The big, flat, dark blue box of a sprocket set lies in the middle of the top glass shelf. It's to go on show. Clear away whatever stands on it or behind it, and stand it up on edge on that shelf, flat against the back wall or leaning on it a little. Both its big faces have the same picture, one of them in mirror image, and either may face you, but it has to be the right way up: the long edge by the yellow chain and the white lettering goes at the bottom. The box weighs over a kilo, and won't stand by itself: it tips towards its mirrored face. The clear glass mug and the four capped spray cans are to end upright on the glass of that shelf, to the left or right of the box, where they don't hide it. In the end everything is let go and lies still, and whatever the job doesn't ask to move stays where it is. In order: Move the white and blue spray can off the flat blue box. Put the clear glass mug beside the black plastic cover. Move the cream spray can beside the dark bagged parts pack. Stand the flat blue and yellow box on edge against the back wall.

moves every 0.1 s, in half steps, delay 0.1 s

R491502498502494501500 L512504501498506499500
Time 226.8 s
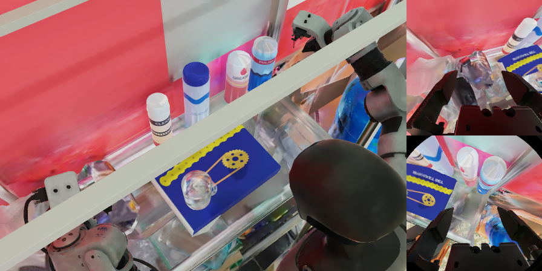C557 R549668409455585528553501585082e582642360 L437669325480560577596497528082e473664271

R482504494502488504500 L522510504497512500500
R460506487504474508500 L538516507494520501500
R441504482506464512500 L548518510494524501500
R432506480509458515500 L555518510494528501500
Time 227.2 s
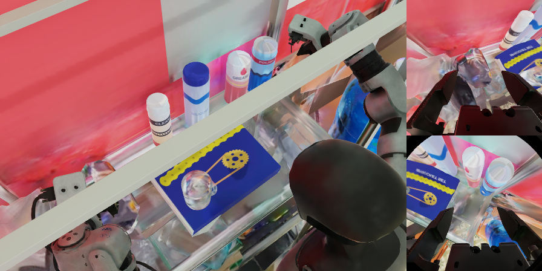C557 R546670407451584523545502589082e582644360 L441672325486563577598497521082e473665270

R429504478509456517500 L555516510494528501500
R427504476508456519500e492506501 L555518510494528501500
R426502478507454521500e483502502 L555518510494528501500
R424508477506460522500 L554520509494528501500
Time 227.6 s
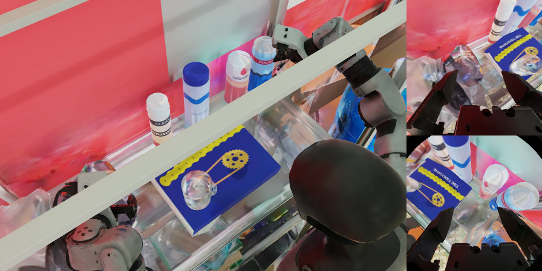C557 R534672403439578512521502598082e580647361 L450676327498566575600497505082e473667269

R422512477505466526500 L553520510496528502500
R441504482503478522500 L537514508496520502500e501498488
R441498485504492531500 L539514508496520502500e501494488
R437502484503502538500 L545518507494524501500
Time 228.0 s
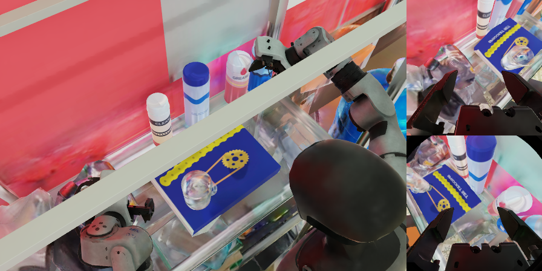C557 R521677400428569502504502600082e578653361 L459679328509569572599498489082e474669268

R433500478504510544500 L554522509494528501500
R438486482507520543500 L554522509495528504500
R451480488508526542500 L554524509493528502500
R460476489508530539500 L555524507493528502500
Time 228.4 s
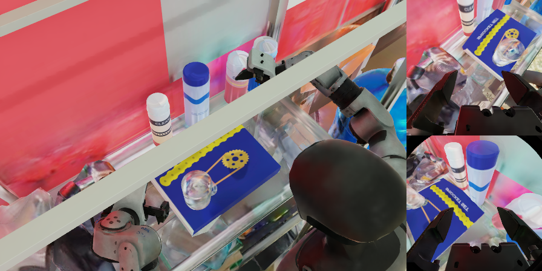C557 R513682397417555509512502599082e581661360 L467683330519571568597499475082e474669267

R469474494510532536500 L554524509493528502500
R472474496511534534500 L555522510495528504500
R477474497514532531500 L551520509495526504500
R481474498514530528500 L545518507495524504500
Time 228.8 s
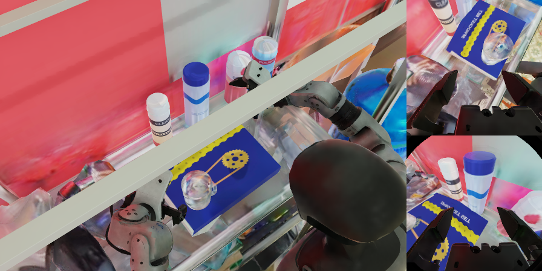C557 R507683395412539528532503595082e583672357 L477687331528574561591499459082e474670269

R486472502514524524500 L536514505498520503500
R486476502514524524500 L530512503499516502500
R488480503514524521500 L525510504499512502500e499494502
R490482503515522519500 L520508503497510500500e497492500
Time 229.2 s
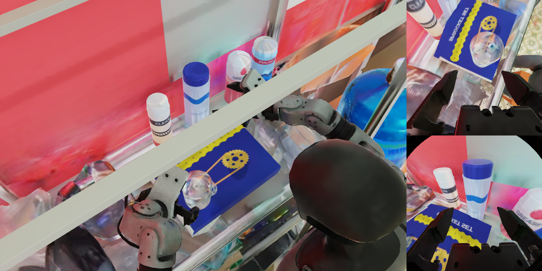C557 R504683395414527543546503589082e582680353 L483690332534576555586500449082e474671270

R496480505513514513500 L513504503497506500500
R493484502513516513500 L506500502
R488488499513520515500
R488490496515520517500
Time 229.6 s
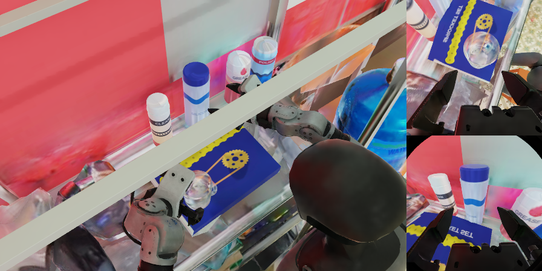C557 R503683395418518554555503583082e580685350 L485691332535577553584499445082e474670270

R491486498515518514500
R492486497514514511500 L499498502
R495486496509508507500
R498490499508504503500
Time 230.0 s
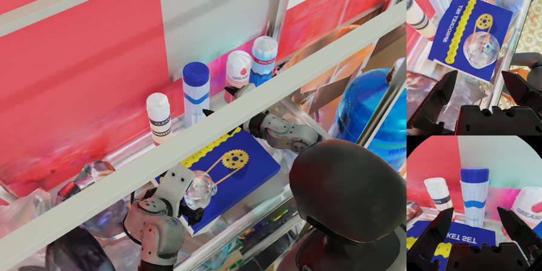C557 R501683395423509563564502577082e577689346 L485691332535577553584499446082e474670270

R500490500
R498490499
R500492497
R500492497
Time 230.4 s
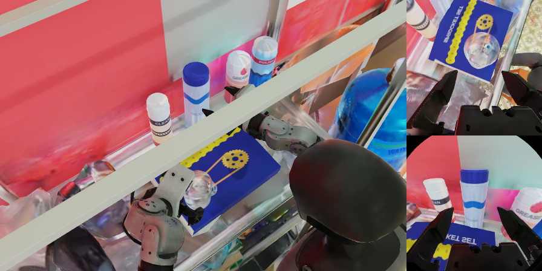C557 R501683395424508564565501576082e577689346 L485691332535577553584499446082e474670270

R500492497
R500492497
R498496499
hold
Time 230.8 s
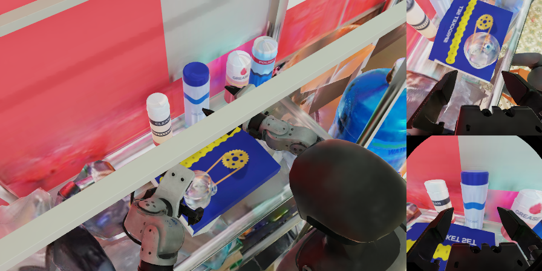C557 R501682395424507564564501576082e577689346 L485691332535577553584499446082e474670270

hold
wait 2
R491500508 L507504508
R483500515 L512508514
R465498531 L524520528
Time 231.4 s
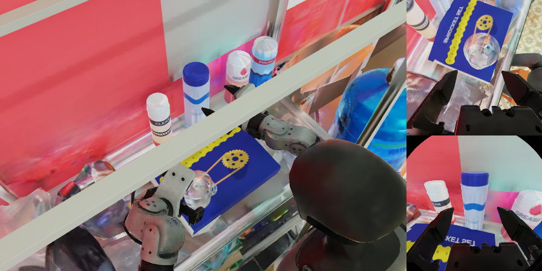C557 R500681395424507564565501576082e575688346 L486691333536577553584499446082e474671272

R453500542 L529532538
R448502548 L528538542
R452508549 L521538542
R465508539 L514526534
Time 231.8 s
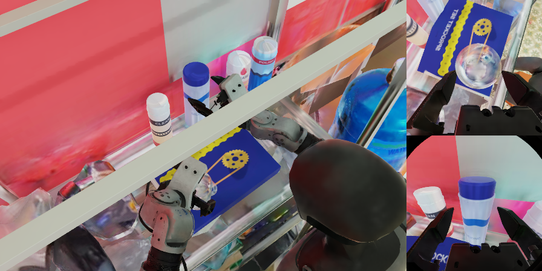C557 R492680402423506564564501577082e567684349 L492696340537576553583498445082e475675278

R476508527 L509512525
R489506514500500500471 L501504511500498503466
R494500505500500500471 L498502506500500503466
R497496500502500501484 L499500502502500501480
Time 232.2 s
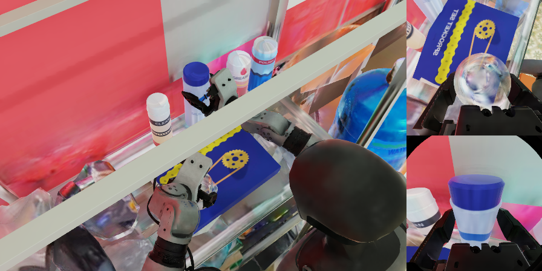C557 R488682406424507564565501576067e561681350 L494699343536577553584498446067e477677282

R497496500500500500488 L500500500500502500483
R497496500500500500488 L500500500500500503483
R497496500500500500488 L499500502500500503483
R497484500 L499488502
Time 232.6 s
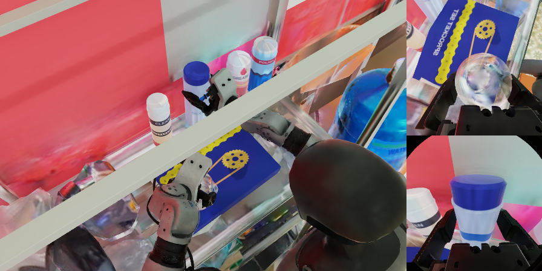C557 R488682406424507564565501576065e561681350 L494699343536577553584499445066e477677282

R498474499 L500478500
R498460499 L500472503
R500450500 L502476501e492476501
R497442500502498507490 L502480501e491478498
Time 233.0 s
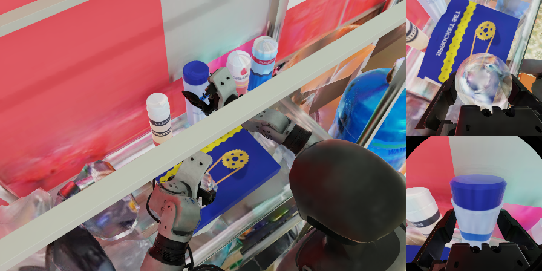C557 R488681406425511565565500576065e561680350 L493696344534577553584499446066e476675283

R496444499504498508490 L502484501
R496450499504498508490 L503484502
R497458500504500508490 L499488502
R499458502504500508490 L499492502
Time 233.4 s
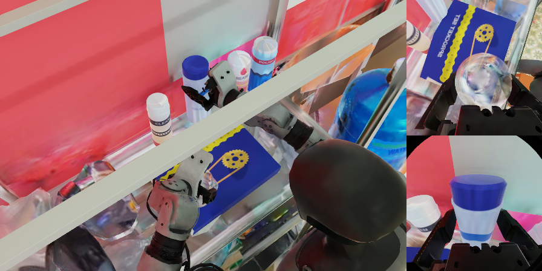C557 R488677406424511564565500576065e561678352 L494694343535578553584499446066e475672283

R500456500504500508490 L500492503
R498452499504498508490 L499492504
R497452500504498508490 L499492504
R497460500504498508490 L500494503e496488495
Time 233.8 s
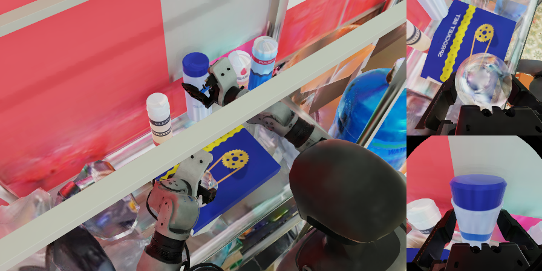C557 R488674406424511565565500576065e561677352 L494694343535578553584499446066e475672283

R497466500504500508490 L499496502e496488495
R498470499504500508490
R498470499504500508490
R497468498505498509490
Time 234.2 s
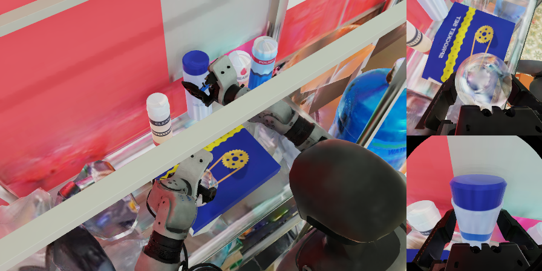C557 R488673406425511565565499576065e561676353 L494693344535577553584499446066e475671283

R496470499504498508490
R497474500504498508490
R498482499504498505490
R500492500
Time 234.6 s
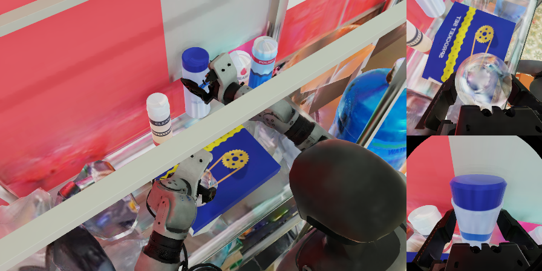C557 R487670406424508565565500576065e561676353 L493693344535577553584499446066e474671282

hold
hold
hold
R514500498500506500490 L493500489
R529500495500512500490 L483500479
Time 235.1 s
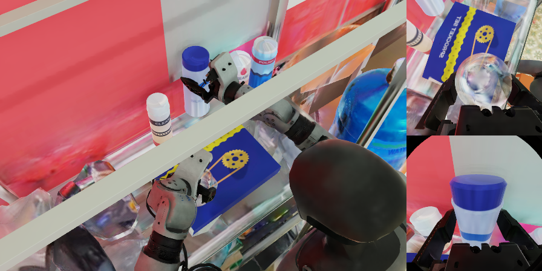C557 R487669406424507564565500576065e561677353 L493693343535577553584500446066e474670282

R556502490498522499490 L474500465500502497490
R574504489498528499490 L472496458
R570500488500526500490 L474496462
R569496486500526500490 L472494461503506500490
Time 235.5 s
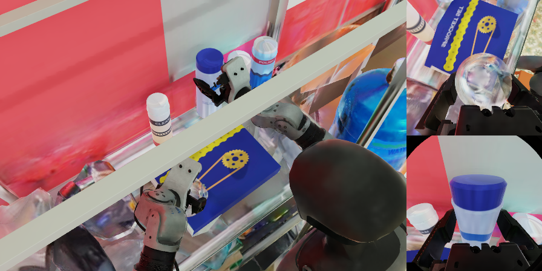C557 R499670405434507575575500566065e567682351 L487694336534578553585499447066e474668272

R577498486500530500490 L467494454503506500490
R577502489500530497490 L464494455
R579502490500530497490 L464492455
R581504487498530499490 L460490451506504499490
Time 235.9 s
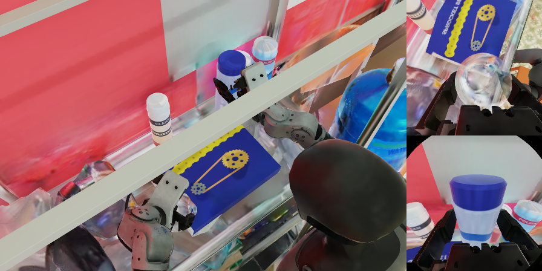C557 R510669403446506584584501554065e571686348 L482694328536578552583498445066e474666264

R577508486497530498490 L458492453
R577508489498532496490 L457486454507504501490
R581508490498532496490 L454486452506504502490
R576512493498530496490 L456488453
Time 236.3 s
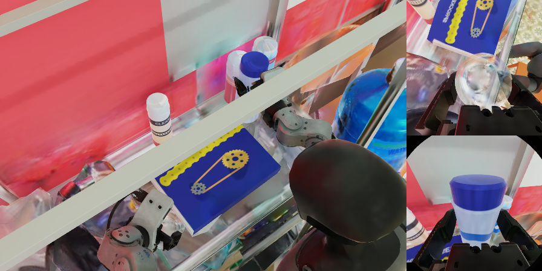C557 R523667401462505592593502538065e573689345 L475695319538577551583497444066e477663255

R577514499498532496490 L458496460505502504490
R580514504496534495490 L459508458e510494480
R566516506496528495490 L467512467e507490485
R557530511496526495490 L477520474
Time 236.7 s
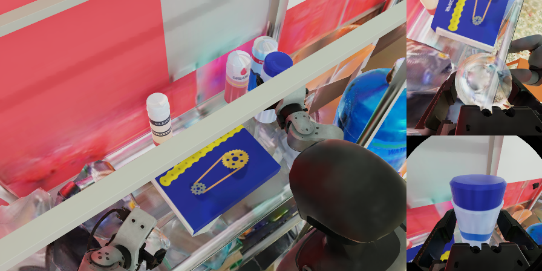C557 R536667401480505598598502520065e575692343 L467696311537577552582498443066e479663250

R546544513495524494490 L485522486
R543542516496524495490 L488528483
R522544507498512493490 L494530485
R510546503498506493490 L497526490
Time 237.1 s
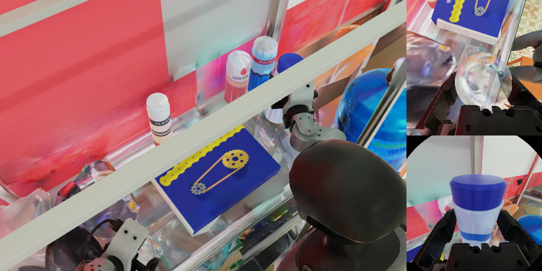C557 R544671403493505600600503507065e577693340 L464700309537576554582501443066e480663249

R503546500496502492490 L499524494e500492500
R503538500498502493490 L499520494e500488500
R501534498498502493490 L502516494
R501532498498502493490 L504512495
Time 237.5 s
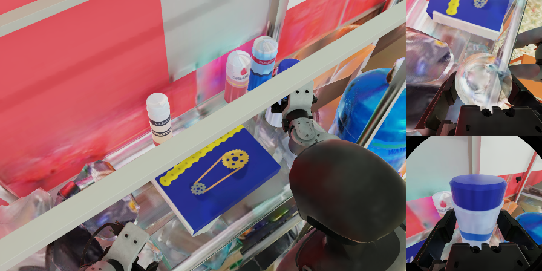C557 R545676403494506600600502506065e580695338 L464703308537577553582500443066e480663249

R501530498496500495490 L501514496
R504534498496500495490 L501516496
R504534498496502495490 L501518496
R502528497498502493490 L499512494
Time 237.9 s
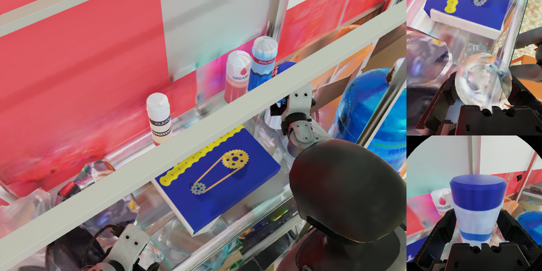C557 R545678403494506600600503506065e581696337 L464705308537576553582500443066e480664249

R502520497498502493490 L501508496
R502518497496500492490 L501504496
R504518498496502492490 L501504496
R504518498496502492490 L501504496
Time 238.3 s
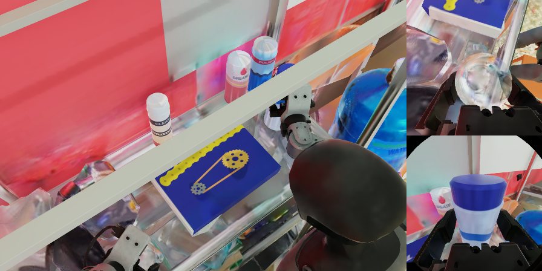C557 R544679403494505600600503505065e581696336 L464706308537576553582500443066e480665249

R504518498496502492490 L501504496
R502516497498500493490 L501504496
R501510498 L501504496
R500504500 L501502496
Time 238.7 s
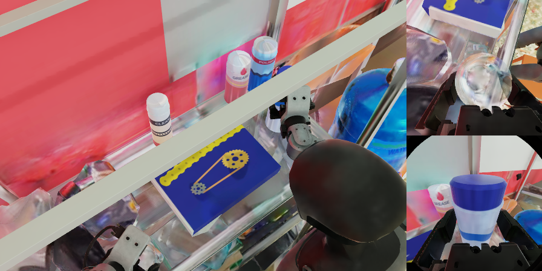C557 R545681403495507600600500505065e581696335 L464706308537576553582500443066e480665249

hold
hold
hold
hold
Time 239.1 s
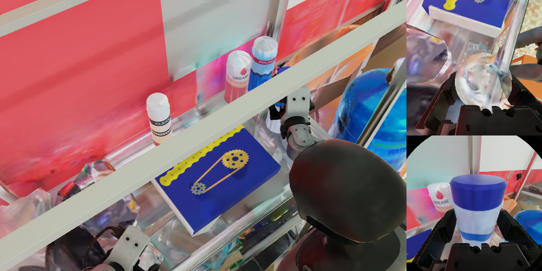C557 R545681403495507600600500505065e582696335 L464706308537576553582500443066e480664249

R500498500500500500517 L500502500498500499517
R500498500500500500517 L500502500498500499517
R500502497498500499512 L498500499500502500512
R502508497
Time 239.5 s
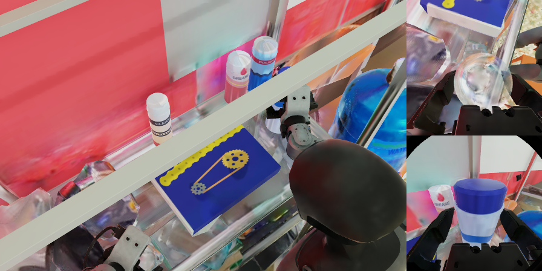C557 R545680403495506600600500505080e581696335 L465706307538577552582498443081e480664249

R502510481 L496482499
R503512464 L496468499504500498500
R501512440 L495444496507500498500
R500512424 L495426496509500495500e502456494
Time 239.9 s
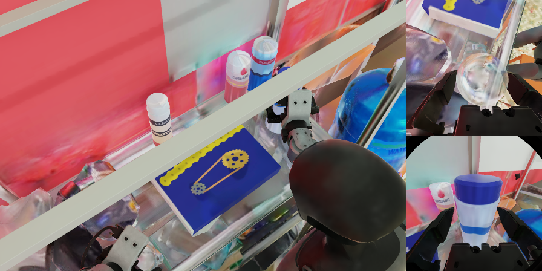C557 R545682399495507600600500505080e582697333 L464703307538576552582499442081e480663249

R500508432 L496426499508500496500e502458497
R482506432503484502491 L498428526516492492500
R466510430504470501491 L500434546523484490500
R469508448503474502495 L499454537517486491500
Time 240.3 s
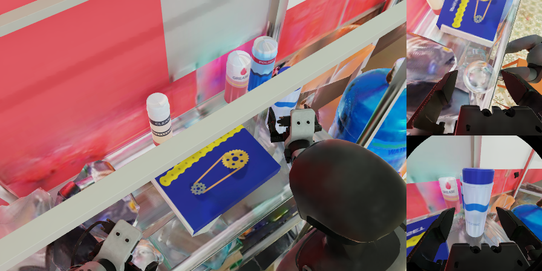C557 R544684387491507599600499509075e586699326 L463692308539572557583499445081e480657249

R463504453505470504489 L502474550516482489500
R458508453505466504489 L503488568519476489500
R466508459503472502494 L505498555513480490500
R463508456502470504489 L507506553513480487500
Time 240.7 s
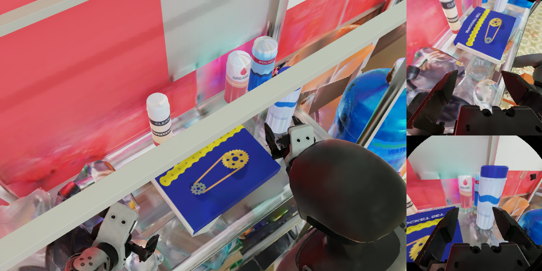C557 R538685379473504596596499527062e592698323 L463686318535563570589501455081e479657251

R460510451503466502489 L505504565517476488500
R469510458502472501494 L507500553515480491500
R466508456502472504489 L507506553512478491500
R461512449502466504489 L504500566516474492500
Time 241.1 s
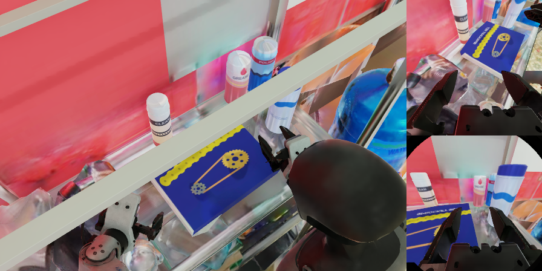C557 R532686371454501589589500546047e597697322 L464686329527553580595500468081e477661254

R469512458500474503494e521488506 L507496556515480494500
R469516455499472502489e519488508 L508502555514478495500
R465520447499466502490 L507498566518474496500
R473520459497472500495 L510494556515482497500
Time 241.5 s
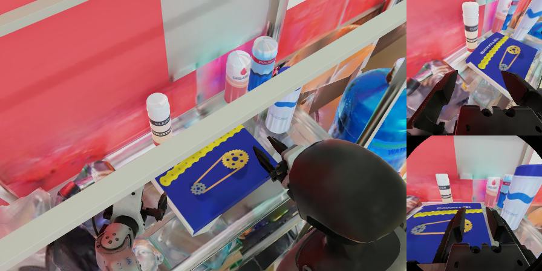C557 R526687365441499580580500559034e600695323 L465686339518545588598500481081e476667257

R478522457497470498489 L510498556514478498500
R476528449494466495490 L511498564516472499500
R483526459492474497495 L515496552513480500500
R489532456489474494491 L512496553512476501500
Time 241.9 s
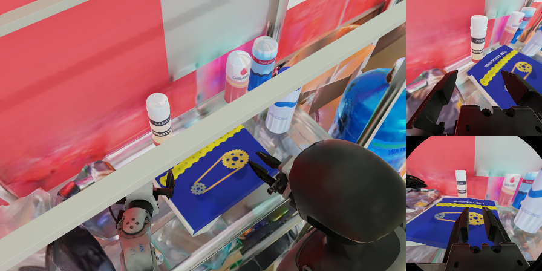C557 R521691356425500566566499575023e603692324 L467686351503535594600499497081e477675265

R492542451486468489491 L515498562513470503500
R495536461489476489495 L518496552512480501500
R503538464487480487494 L514498547509478505495
R508542463485480483494 L515498549511474506495
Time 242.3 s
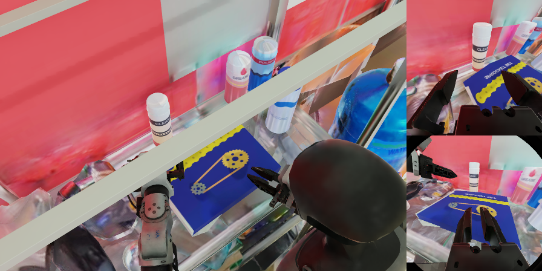C557 R520695351417507555555499584013e606690325 L469687359491530595599498510080e478681271

R510542465485480483500 L519494550511478506500
R507532468487482487500 L514492541509480507500
R509532472487486487500 L510492536508482506500
R510530475490488487500 L511492534508484506500
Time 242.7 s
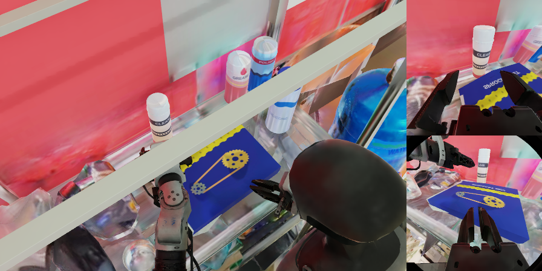C557 R522702345412518544544499590007e609687326 L472688367476525594597498525076e482686280

R507524478490490490500 L510490530508488506500
R506522479492492491500 L510490526506490505500
R505518484491494493500 L510490520506494505500
R507518485493494492492e505490509 L511488519506494505500
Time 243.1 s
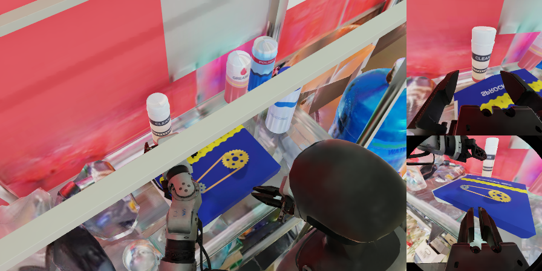C557 R523704343411523539540499592007e610686327 L472688371469523592595499532076e484688284

R507518485493494492492e504490511 L511486521506494505500
R508518483492494494500 L513486523506494505500
R505514486491496495500 L511486519506496505500
R505512491494498495500 L510486513505500504500
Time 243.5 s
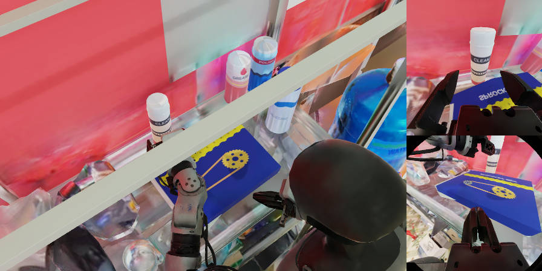C557 R523706341410527535536499593000e611684329 L473688373464521591593499537076e486689287

R505510494495500496500 L510484510505502504500
R504508495 L509484507505502504500
R504506495 L509484507505502504500
R504506495 L512484507505504504500
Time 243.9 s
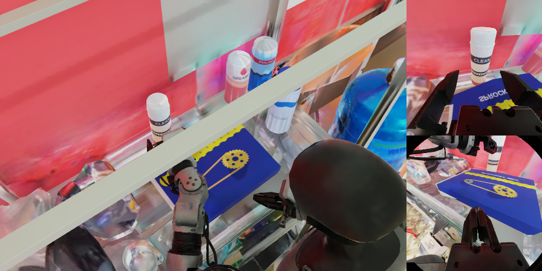C557 R523707341410528534535499594000e611684329 L473688373463521591592500538076e486689288

R504504495 L512486507503504502500
R501502496 L511488506
L506492505
L503498502
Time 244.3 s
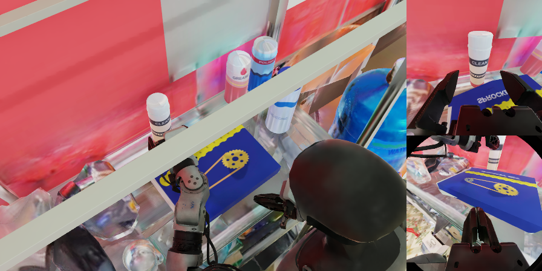C557 R524708340410529534535500594000e611684329 L474687374464519591593500537076e486689288

hold
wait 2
L494500511
L491500521
L481502541
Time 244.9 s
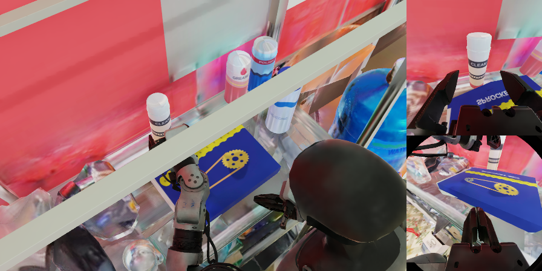C557 R524708340410529534535500594000e611684329 L474686375464519591593500537076e487688290

L471504556
L467506563
L463510560
L471512544
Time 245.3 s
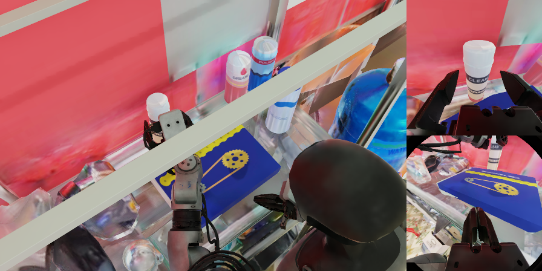C557 R524708340410529534535500594000e611684329 L470685386465518592593500536076e488684298

L478512528
L489508514500498500464
L495502506502500501464
L499498502502500501478
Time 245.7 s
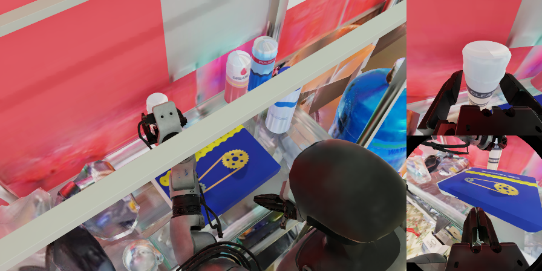C557 R524708340410529534535500594000e611684329 L467687391463519591593500537055e490681303

L500496500502500501493
L500496500500500500493
L500496500500500500493
L500486500
L502474501
L500448503
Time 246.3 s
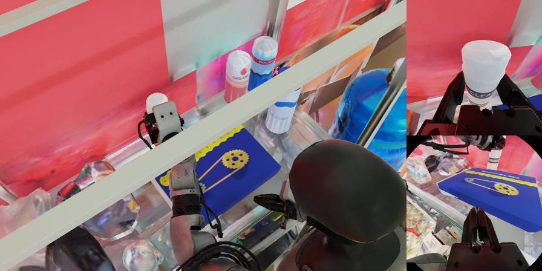C557 R524708340410529534535500594000e611684329 L467687390463520591593501537048e490681303

L500422503
L499418504509502502490
L502432504507502501490
L500460503
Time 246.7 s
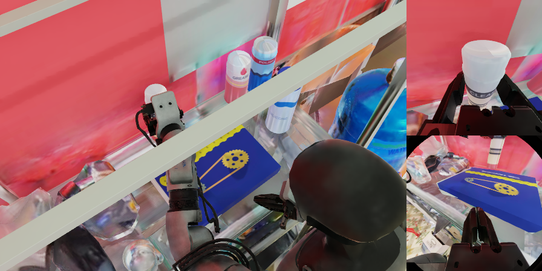C557 R524708340410529534535500594000e611684329 L467679391464521591593502537048e488677304

L502470501506500499490
L500474503508500499490
L500474503510500500490
L499476502507500501490
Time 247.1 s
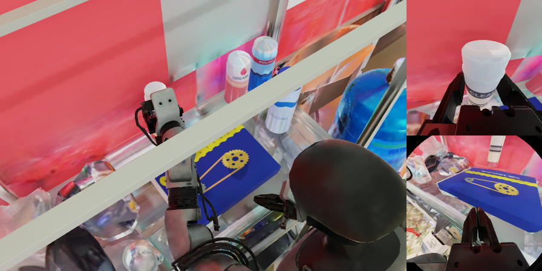C557 R524708340410529534535500594000e611684329 L467678390464522591593502537048e488676305

L500476503507500501490
L500482503
L500486503
L502490501
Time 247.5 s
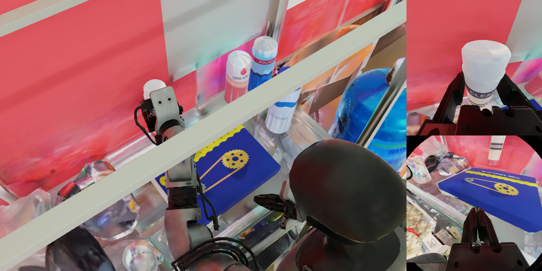C557 R524708340410529534535500594000e611684329 L467676391464520591593501537048e488676305

L502494501
hold
hold
hold
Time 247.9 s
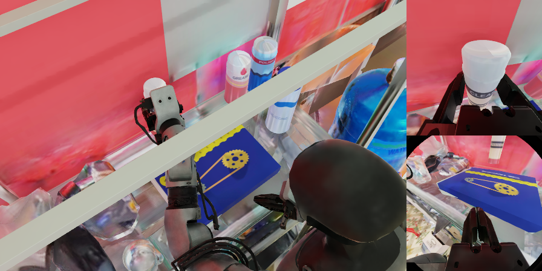C557 R524708340410529534535500594000e611684329 L467674391464519591593501537048e487676304

hold
L504502485500506500490
L506502469500510500490
L514502445500520500490
L523500432498526499490
L526496431501528498490
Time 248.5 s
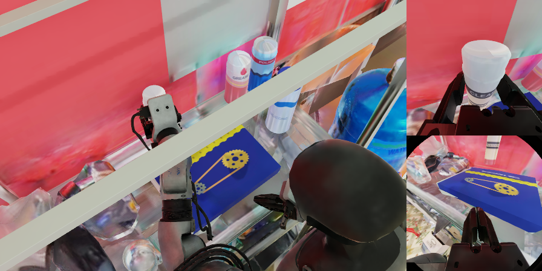C557 R524708340410529534535500594000e611684329 L467675384469519593595501531048e484678298

L531494431501530498490
L529496426501532498490
L526496421501530498490
L526496421502530497490
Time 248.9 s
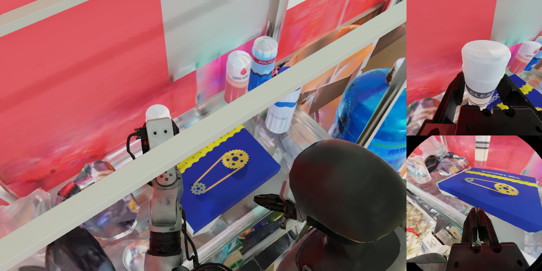C557 R524708340410529534535500594000e611684329 L471675371486520597599502514048e479680284

L523494422502530497490
L519492421502528497490
L511488420504526498490
L507490416504526498490
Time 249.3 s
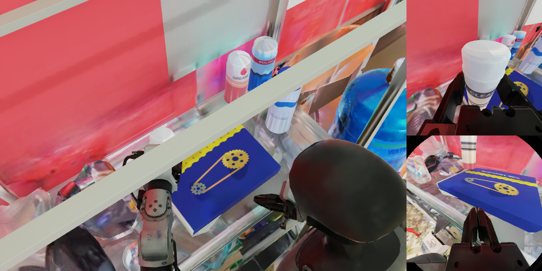C557 R524708340410529534535500594000e611684329 L474676357504521598600500496048e477679269

L499488416504524498490
L490486419504520498490
L479484420506516499490
L470486421506514499490e524494450
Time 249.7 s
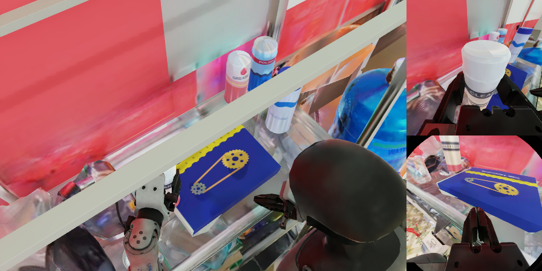C557 R524708340410529534535500594000e611684329 L475676342519520596598499481048e480676256

L466506430504508501490e525506461
L469520443502504501490
L473532454499504502490
L479534471
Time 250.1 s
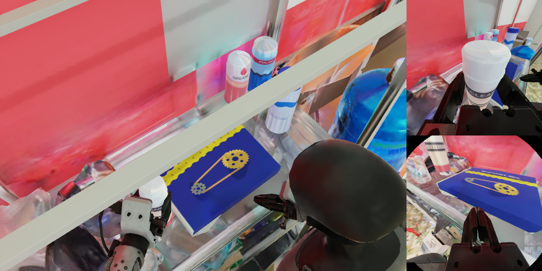C557 R524708340410529534535500594000e611684329 L471677331526517595597499474048e483677249

L485536483
L492540491495496496490
L495538491494496495490
L495534491494496495490
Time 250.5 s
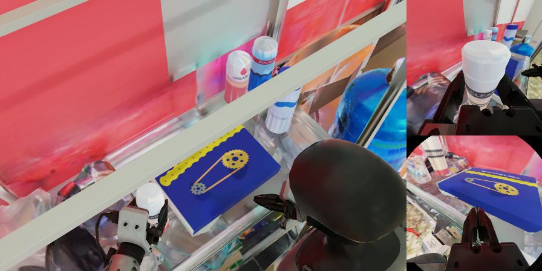C557 R524708340410529534535500594000e611684329 L470681330527516595596501473048e485679248

L495530491494498498490
L495530491494498498490
L495530491495498496490
L493528492495498496490
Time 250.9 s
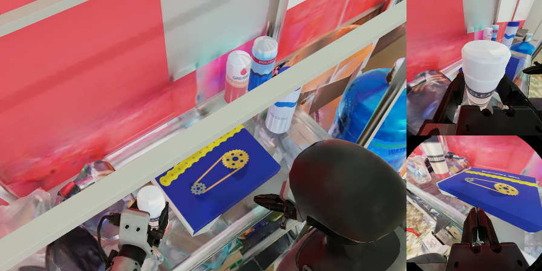C557 R524708340410529534535500594000e611684329 L470684330527516595596501473048e486680248

L493524492495496496490
L495518491495496496490
L495514491495498496490
L495512491495498496490
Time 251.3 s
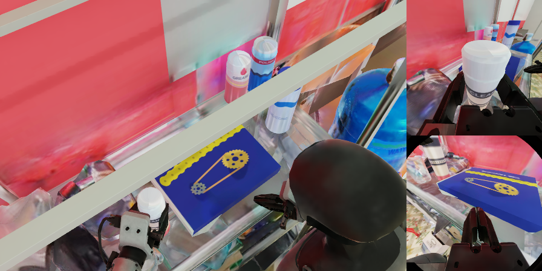C557 R524708340410529534535500594000e611684329 L470685330527516595596501473048e486681249

L495512491495498496490
L496512492495498496490
L496510492
L498504496
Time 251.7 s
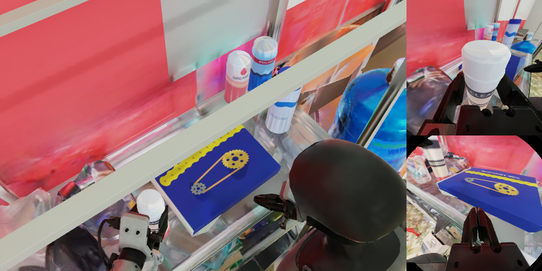C557 R524708340410529534535500594000e611684329 L470686329526517595596500473048e486681248

hold
hold
hold
hold
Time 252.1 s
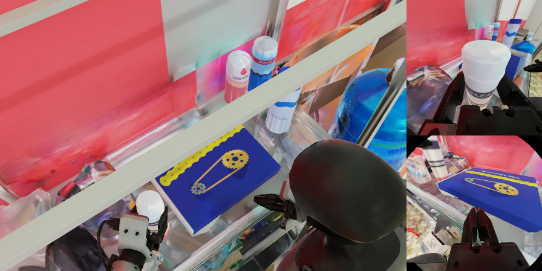C557 R524708340410529534535500594000e611685329 L470687329526517595596499474048e487681248

hold
R492504501500504500500 L500500500499500502534
R482508501500508500500 L498500499499500502534
R472514501500514497500 L500508497496500499523
R469522501501518496500 L500510497497498498506
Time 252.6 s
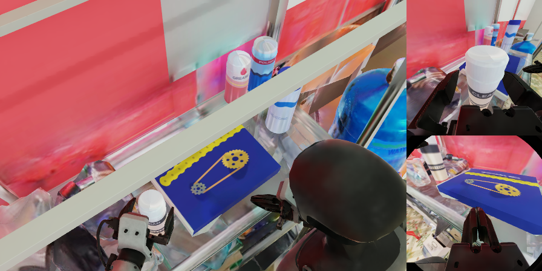C557 R521708340411528536539502592000e608687328 L469686329526516595596500474078e486681248

R464520510502522494500 L500496497
R465520519502524494500 L498480496
R465514531502524494500 L499450494504496498500
R467512543504524495500 L498430493507492498500
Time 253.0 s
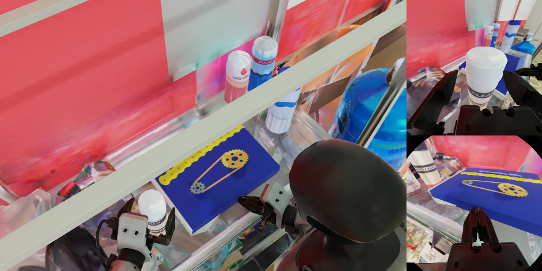C557 R514710341417530547550504587000e599695325 L469684328525517595597500474081e486680247

R481508541505518496500 L499442494507494498500
R481506544504520495500 L498442496507494498500
R480504542504522495500 L498442496505494496500
R480504542504522495500 L499444494504494498500
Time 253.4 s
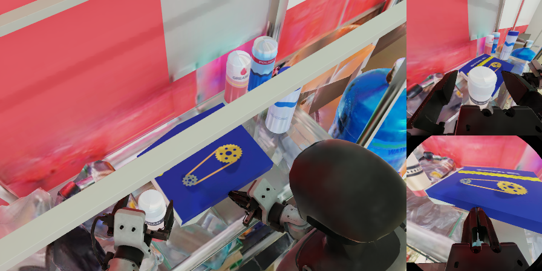C557 R509711346422530555558503581000e591698324 L469673327522513597598500478081e485676246

R483504542502520497500 L498458496
R482502539502518497500 L498472496
R483502538504516498500 L497480498501498498500
R488502531504514498500 L497484498
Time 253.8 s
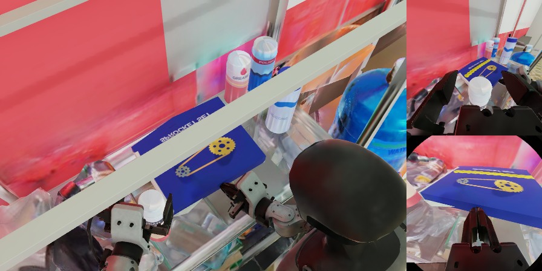C557 R505711351428531562566502575000e584700324 L469666327520512597598500480081e484673245

R491502528504510498500 L498490499
R492500527504508498500 L498496499
R494500528504506498500
R496500522503506500500
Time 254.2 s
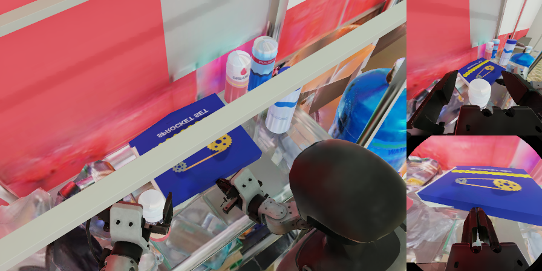C557 R503711354431531565569501573000e580700324 L469665326520511597598499480081e484673245

R495500519
R494498521
R494498521
R498498516
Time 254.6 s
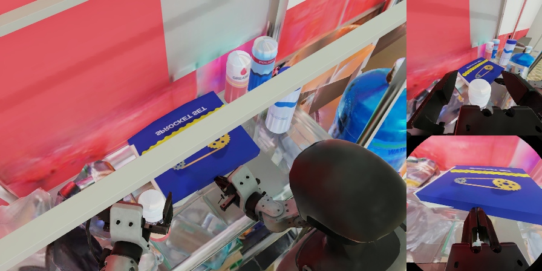C557 R502711356431531566570501572000e579700325 L469664326520511597598500480081e484673245

R499496514
R499496514
R499496514
R499496514
R499496514
R499496514
R499496514
R499496514
R499496514
R499496514
R499496514
R501494516
R501472518508506503500
R502448524512508507500
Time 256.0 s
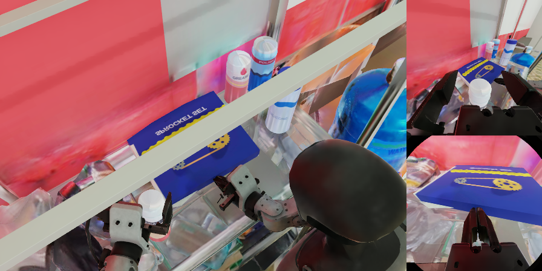C557 R501712356431531566569502572000e579700325 L469665326520511597598499480081e484673245

R502436527512508507500
R501426531510510510500
R501414534509510512500
R502410537507510511500
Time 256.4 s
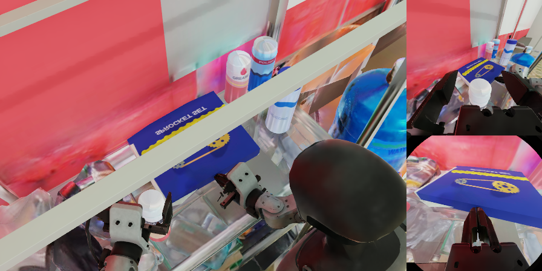C557 R502707356432534565569499573000e577700326 L469665326520511597598499480081e484673245

R501404538507510511500
R502406540504508508500
R501412541502508504500
R498418542502506501500
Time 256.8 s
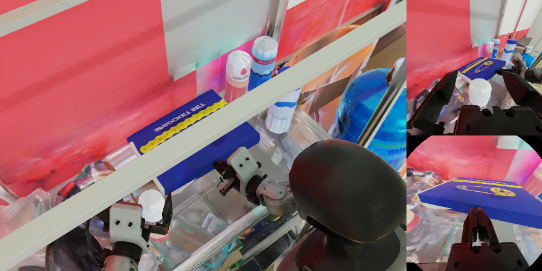C557 R501696359431533565568500573000e571698329 L469665326520511597598499480081e484673245

R493424545498506499500
R490424548498506499500
R486434555497506498500
R481448554496504495500
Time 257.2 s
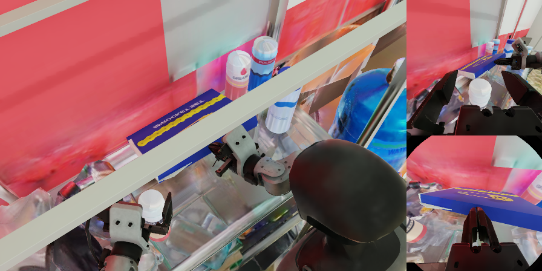C557 R497683363430534562567501575000e559693333 L469665326520511597598499480081e484673245

R479460557495502491500
R477468558493502489500e477442556
R475472559493504489500e490440558
R473478558495506491500
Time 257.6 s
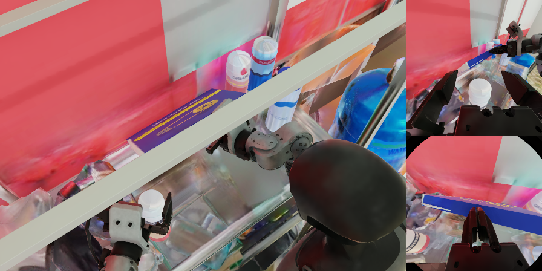C557 R491672369427535559563501578000e551683340 L469665326520511597598499480081e484673245

R469482559495508491500
R467484563496506492500
R463488565498508493500
R461490566499508494500
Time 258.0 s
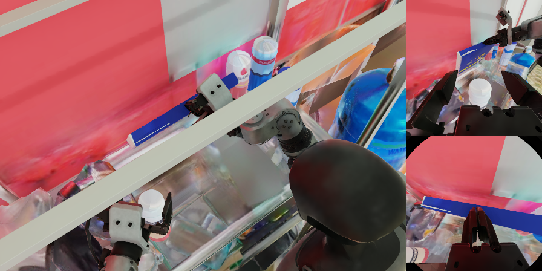C557 R484665378427536558563502577000e549672348 L469665326520511597598499480081e484673245

R460496568502508497500
R464500563502506497500
R479508547502506497500
R485512539504506495500
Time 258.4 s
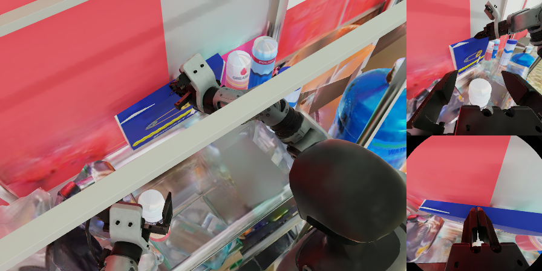C557 R476660387427533560565503576000e547663350 L469665326520511597598499480081e484673245

R487508536502506497500
R489510537504506495500
R491510531502506497500
R497512523502504494500
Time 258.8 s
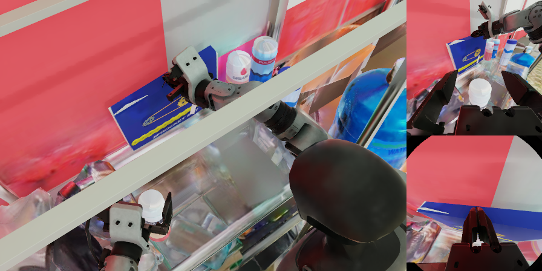C557 R473659392427529562566503575000e545659350 L469665326520511597598499480081e484673245

R500514520501504493500
R498514519501504493500
R497514520499504494500
R497516520499504494500
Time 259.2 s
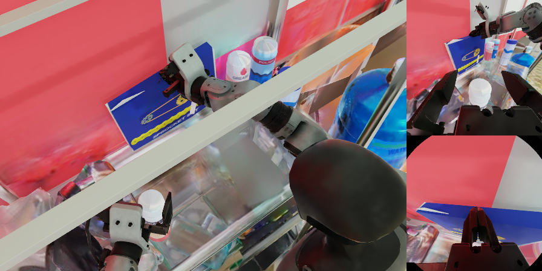C557 R471659395428528563566502575000e544657349 L469665326520511597598499480081e484673245

R498516522499504494500
R503518515501504493500
R505518509499504492500
R508518506499502492500
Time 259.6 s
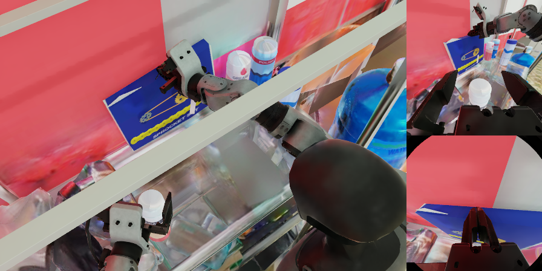C557 R469659397428526564567503574000e543654348 L469665326520511597598499480081e484673245

R508518506497502490500
R506516505499502492500
R508518506497504490500
R508514503498502493500
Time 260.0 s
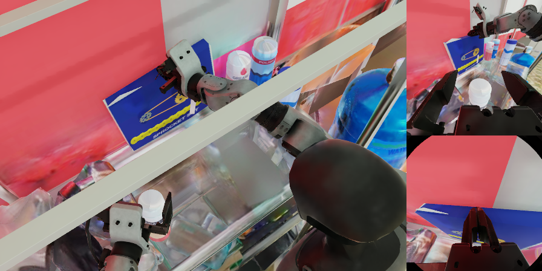C557 R469659397428526564567502574000e543654348 L469665326520511597598499480081e484673245

R506514502498502493500
R506512502
R506516505
R505512504
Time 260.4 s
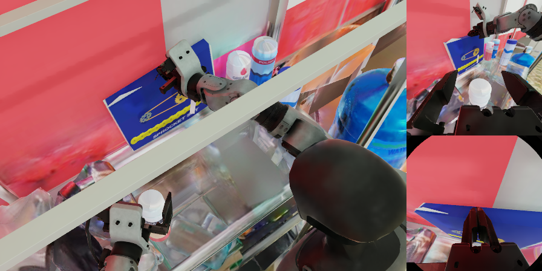C557 R469659397428527564567501574000e542654348 L469665326520511597598499480081e484673245

R505512504
R505512504
R505512504
R505512504
R505512504
R505512504
R505512504
R506496502502502501514
R506478502506502505505
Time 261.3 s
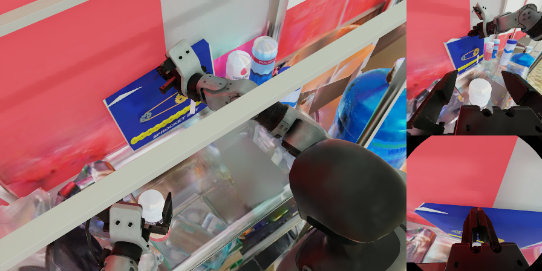C557 R469659397428527564567501574001e543654348 L469665326520511597598499480081e484673245

R527472485506502505517
R542466472507502508515
R536468470505502506511
R528466464504498508525
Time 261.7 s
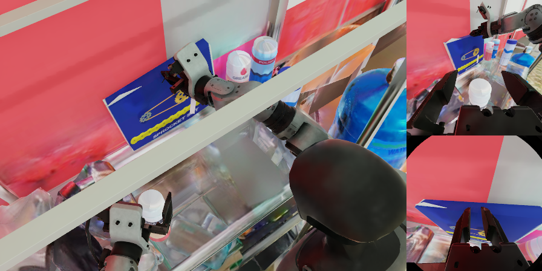C557 R475659395430526567569498573019e546660350 L469665326520511597598499480081e484673245

R523460464501496511524
R519448462505496516512
R516450467505496514500
R514454473505496514500
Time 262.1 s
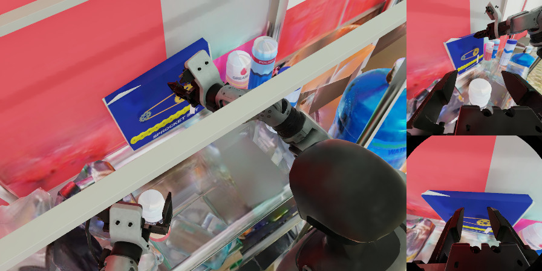C557 R480659390431528567569497572043e549665351 L469665326520511597598499480081e484673245

R508456476502496514512
R508460481502498514512
R506462482502498514506
R506464482503496512500
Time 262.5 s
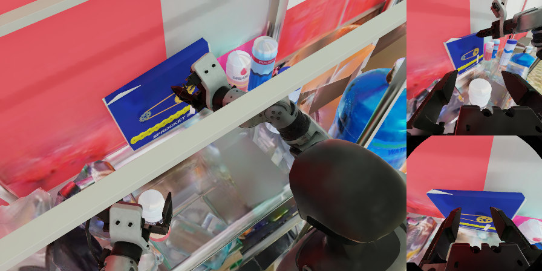C557 R483658387431527567569497572054e550667351 L469665326520511597598499480081e484673245

R505464481503496512500
R502466484503498512500
R499466489502498514500
R496468492500498513500
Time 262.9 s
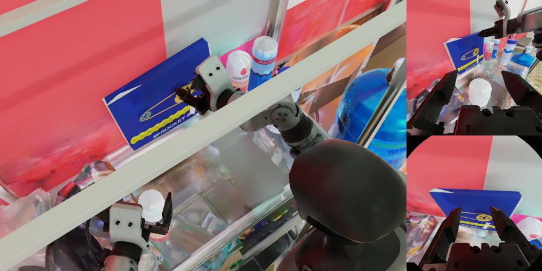C557 R485657386431526567569497573054e550668351 L469665326520511597598499480081e484673245

R495468494500498513500
R495470494501498511500
R495468494501496511500
R494472495501498511500
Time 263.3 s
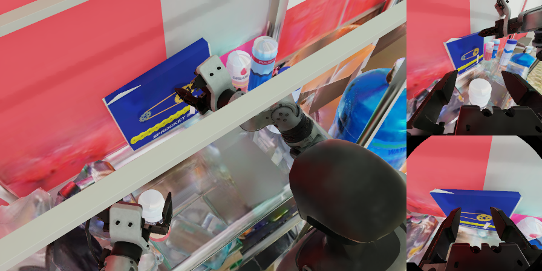C557 R485656385430525567569498573054e550668351 L469665326520511597598499480081e484673245

R495482496501498508500
R498490499
R500494500
hold
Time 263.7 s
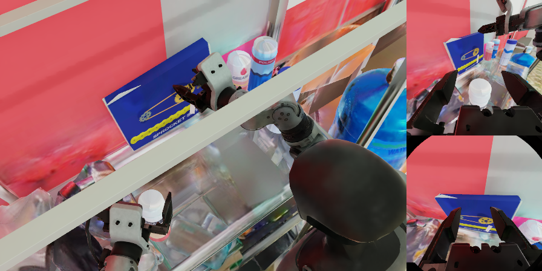C557 R484653385428522566568500573054e550667351 L469665326520511597598499480081e484673245

hold
hold
hold
hold
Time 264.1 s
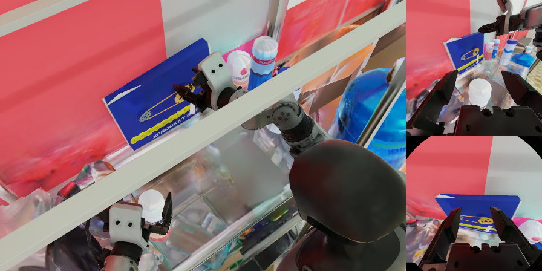C557 R484653385428522566568500573054e550667351 L469665326520511597598499480081e484673245

hold
hold
hold
hold
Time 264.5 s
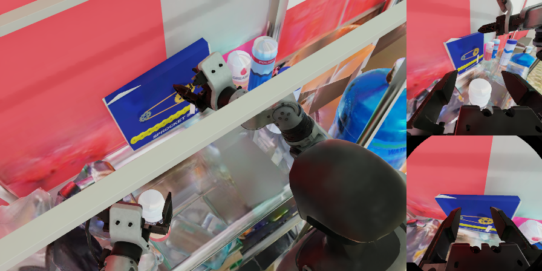C557 R484653385428522566568500573054e550667351 L469665326520511597598499480081e484673245

hold
hold
hold
hold
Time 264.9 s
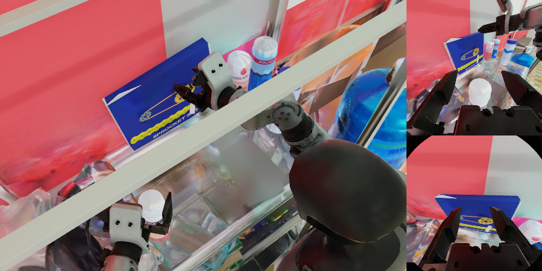C557 R484653385428522566568500573054e550667351 L469665326520511597598499480081e484673245

done
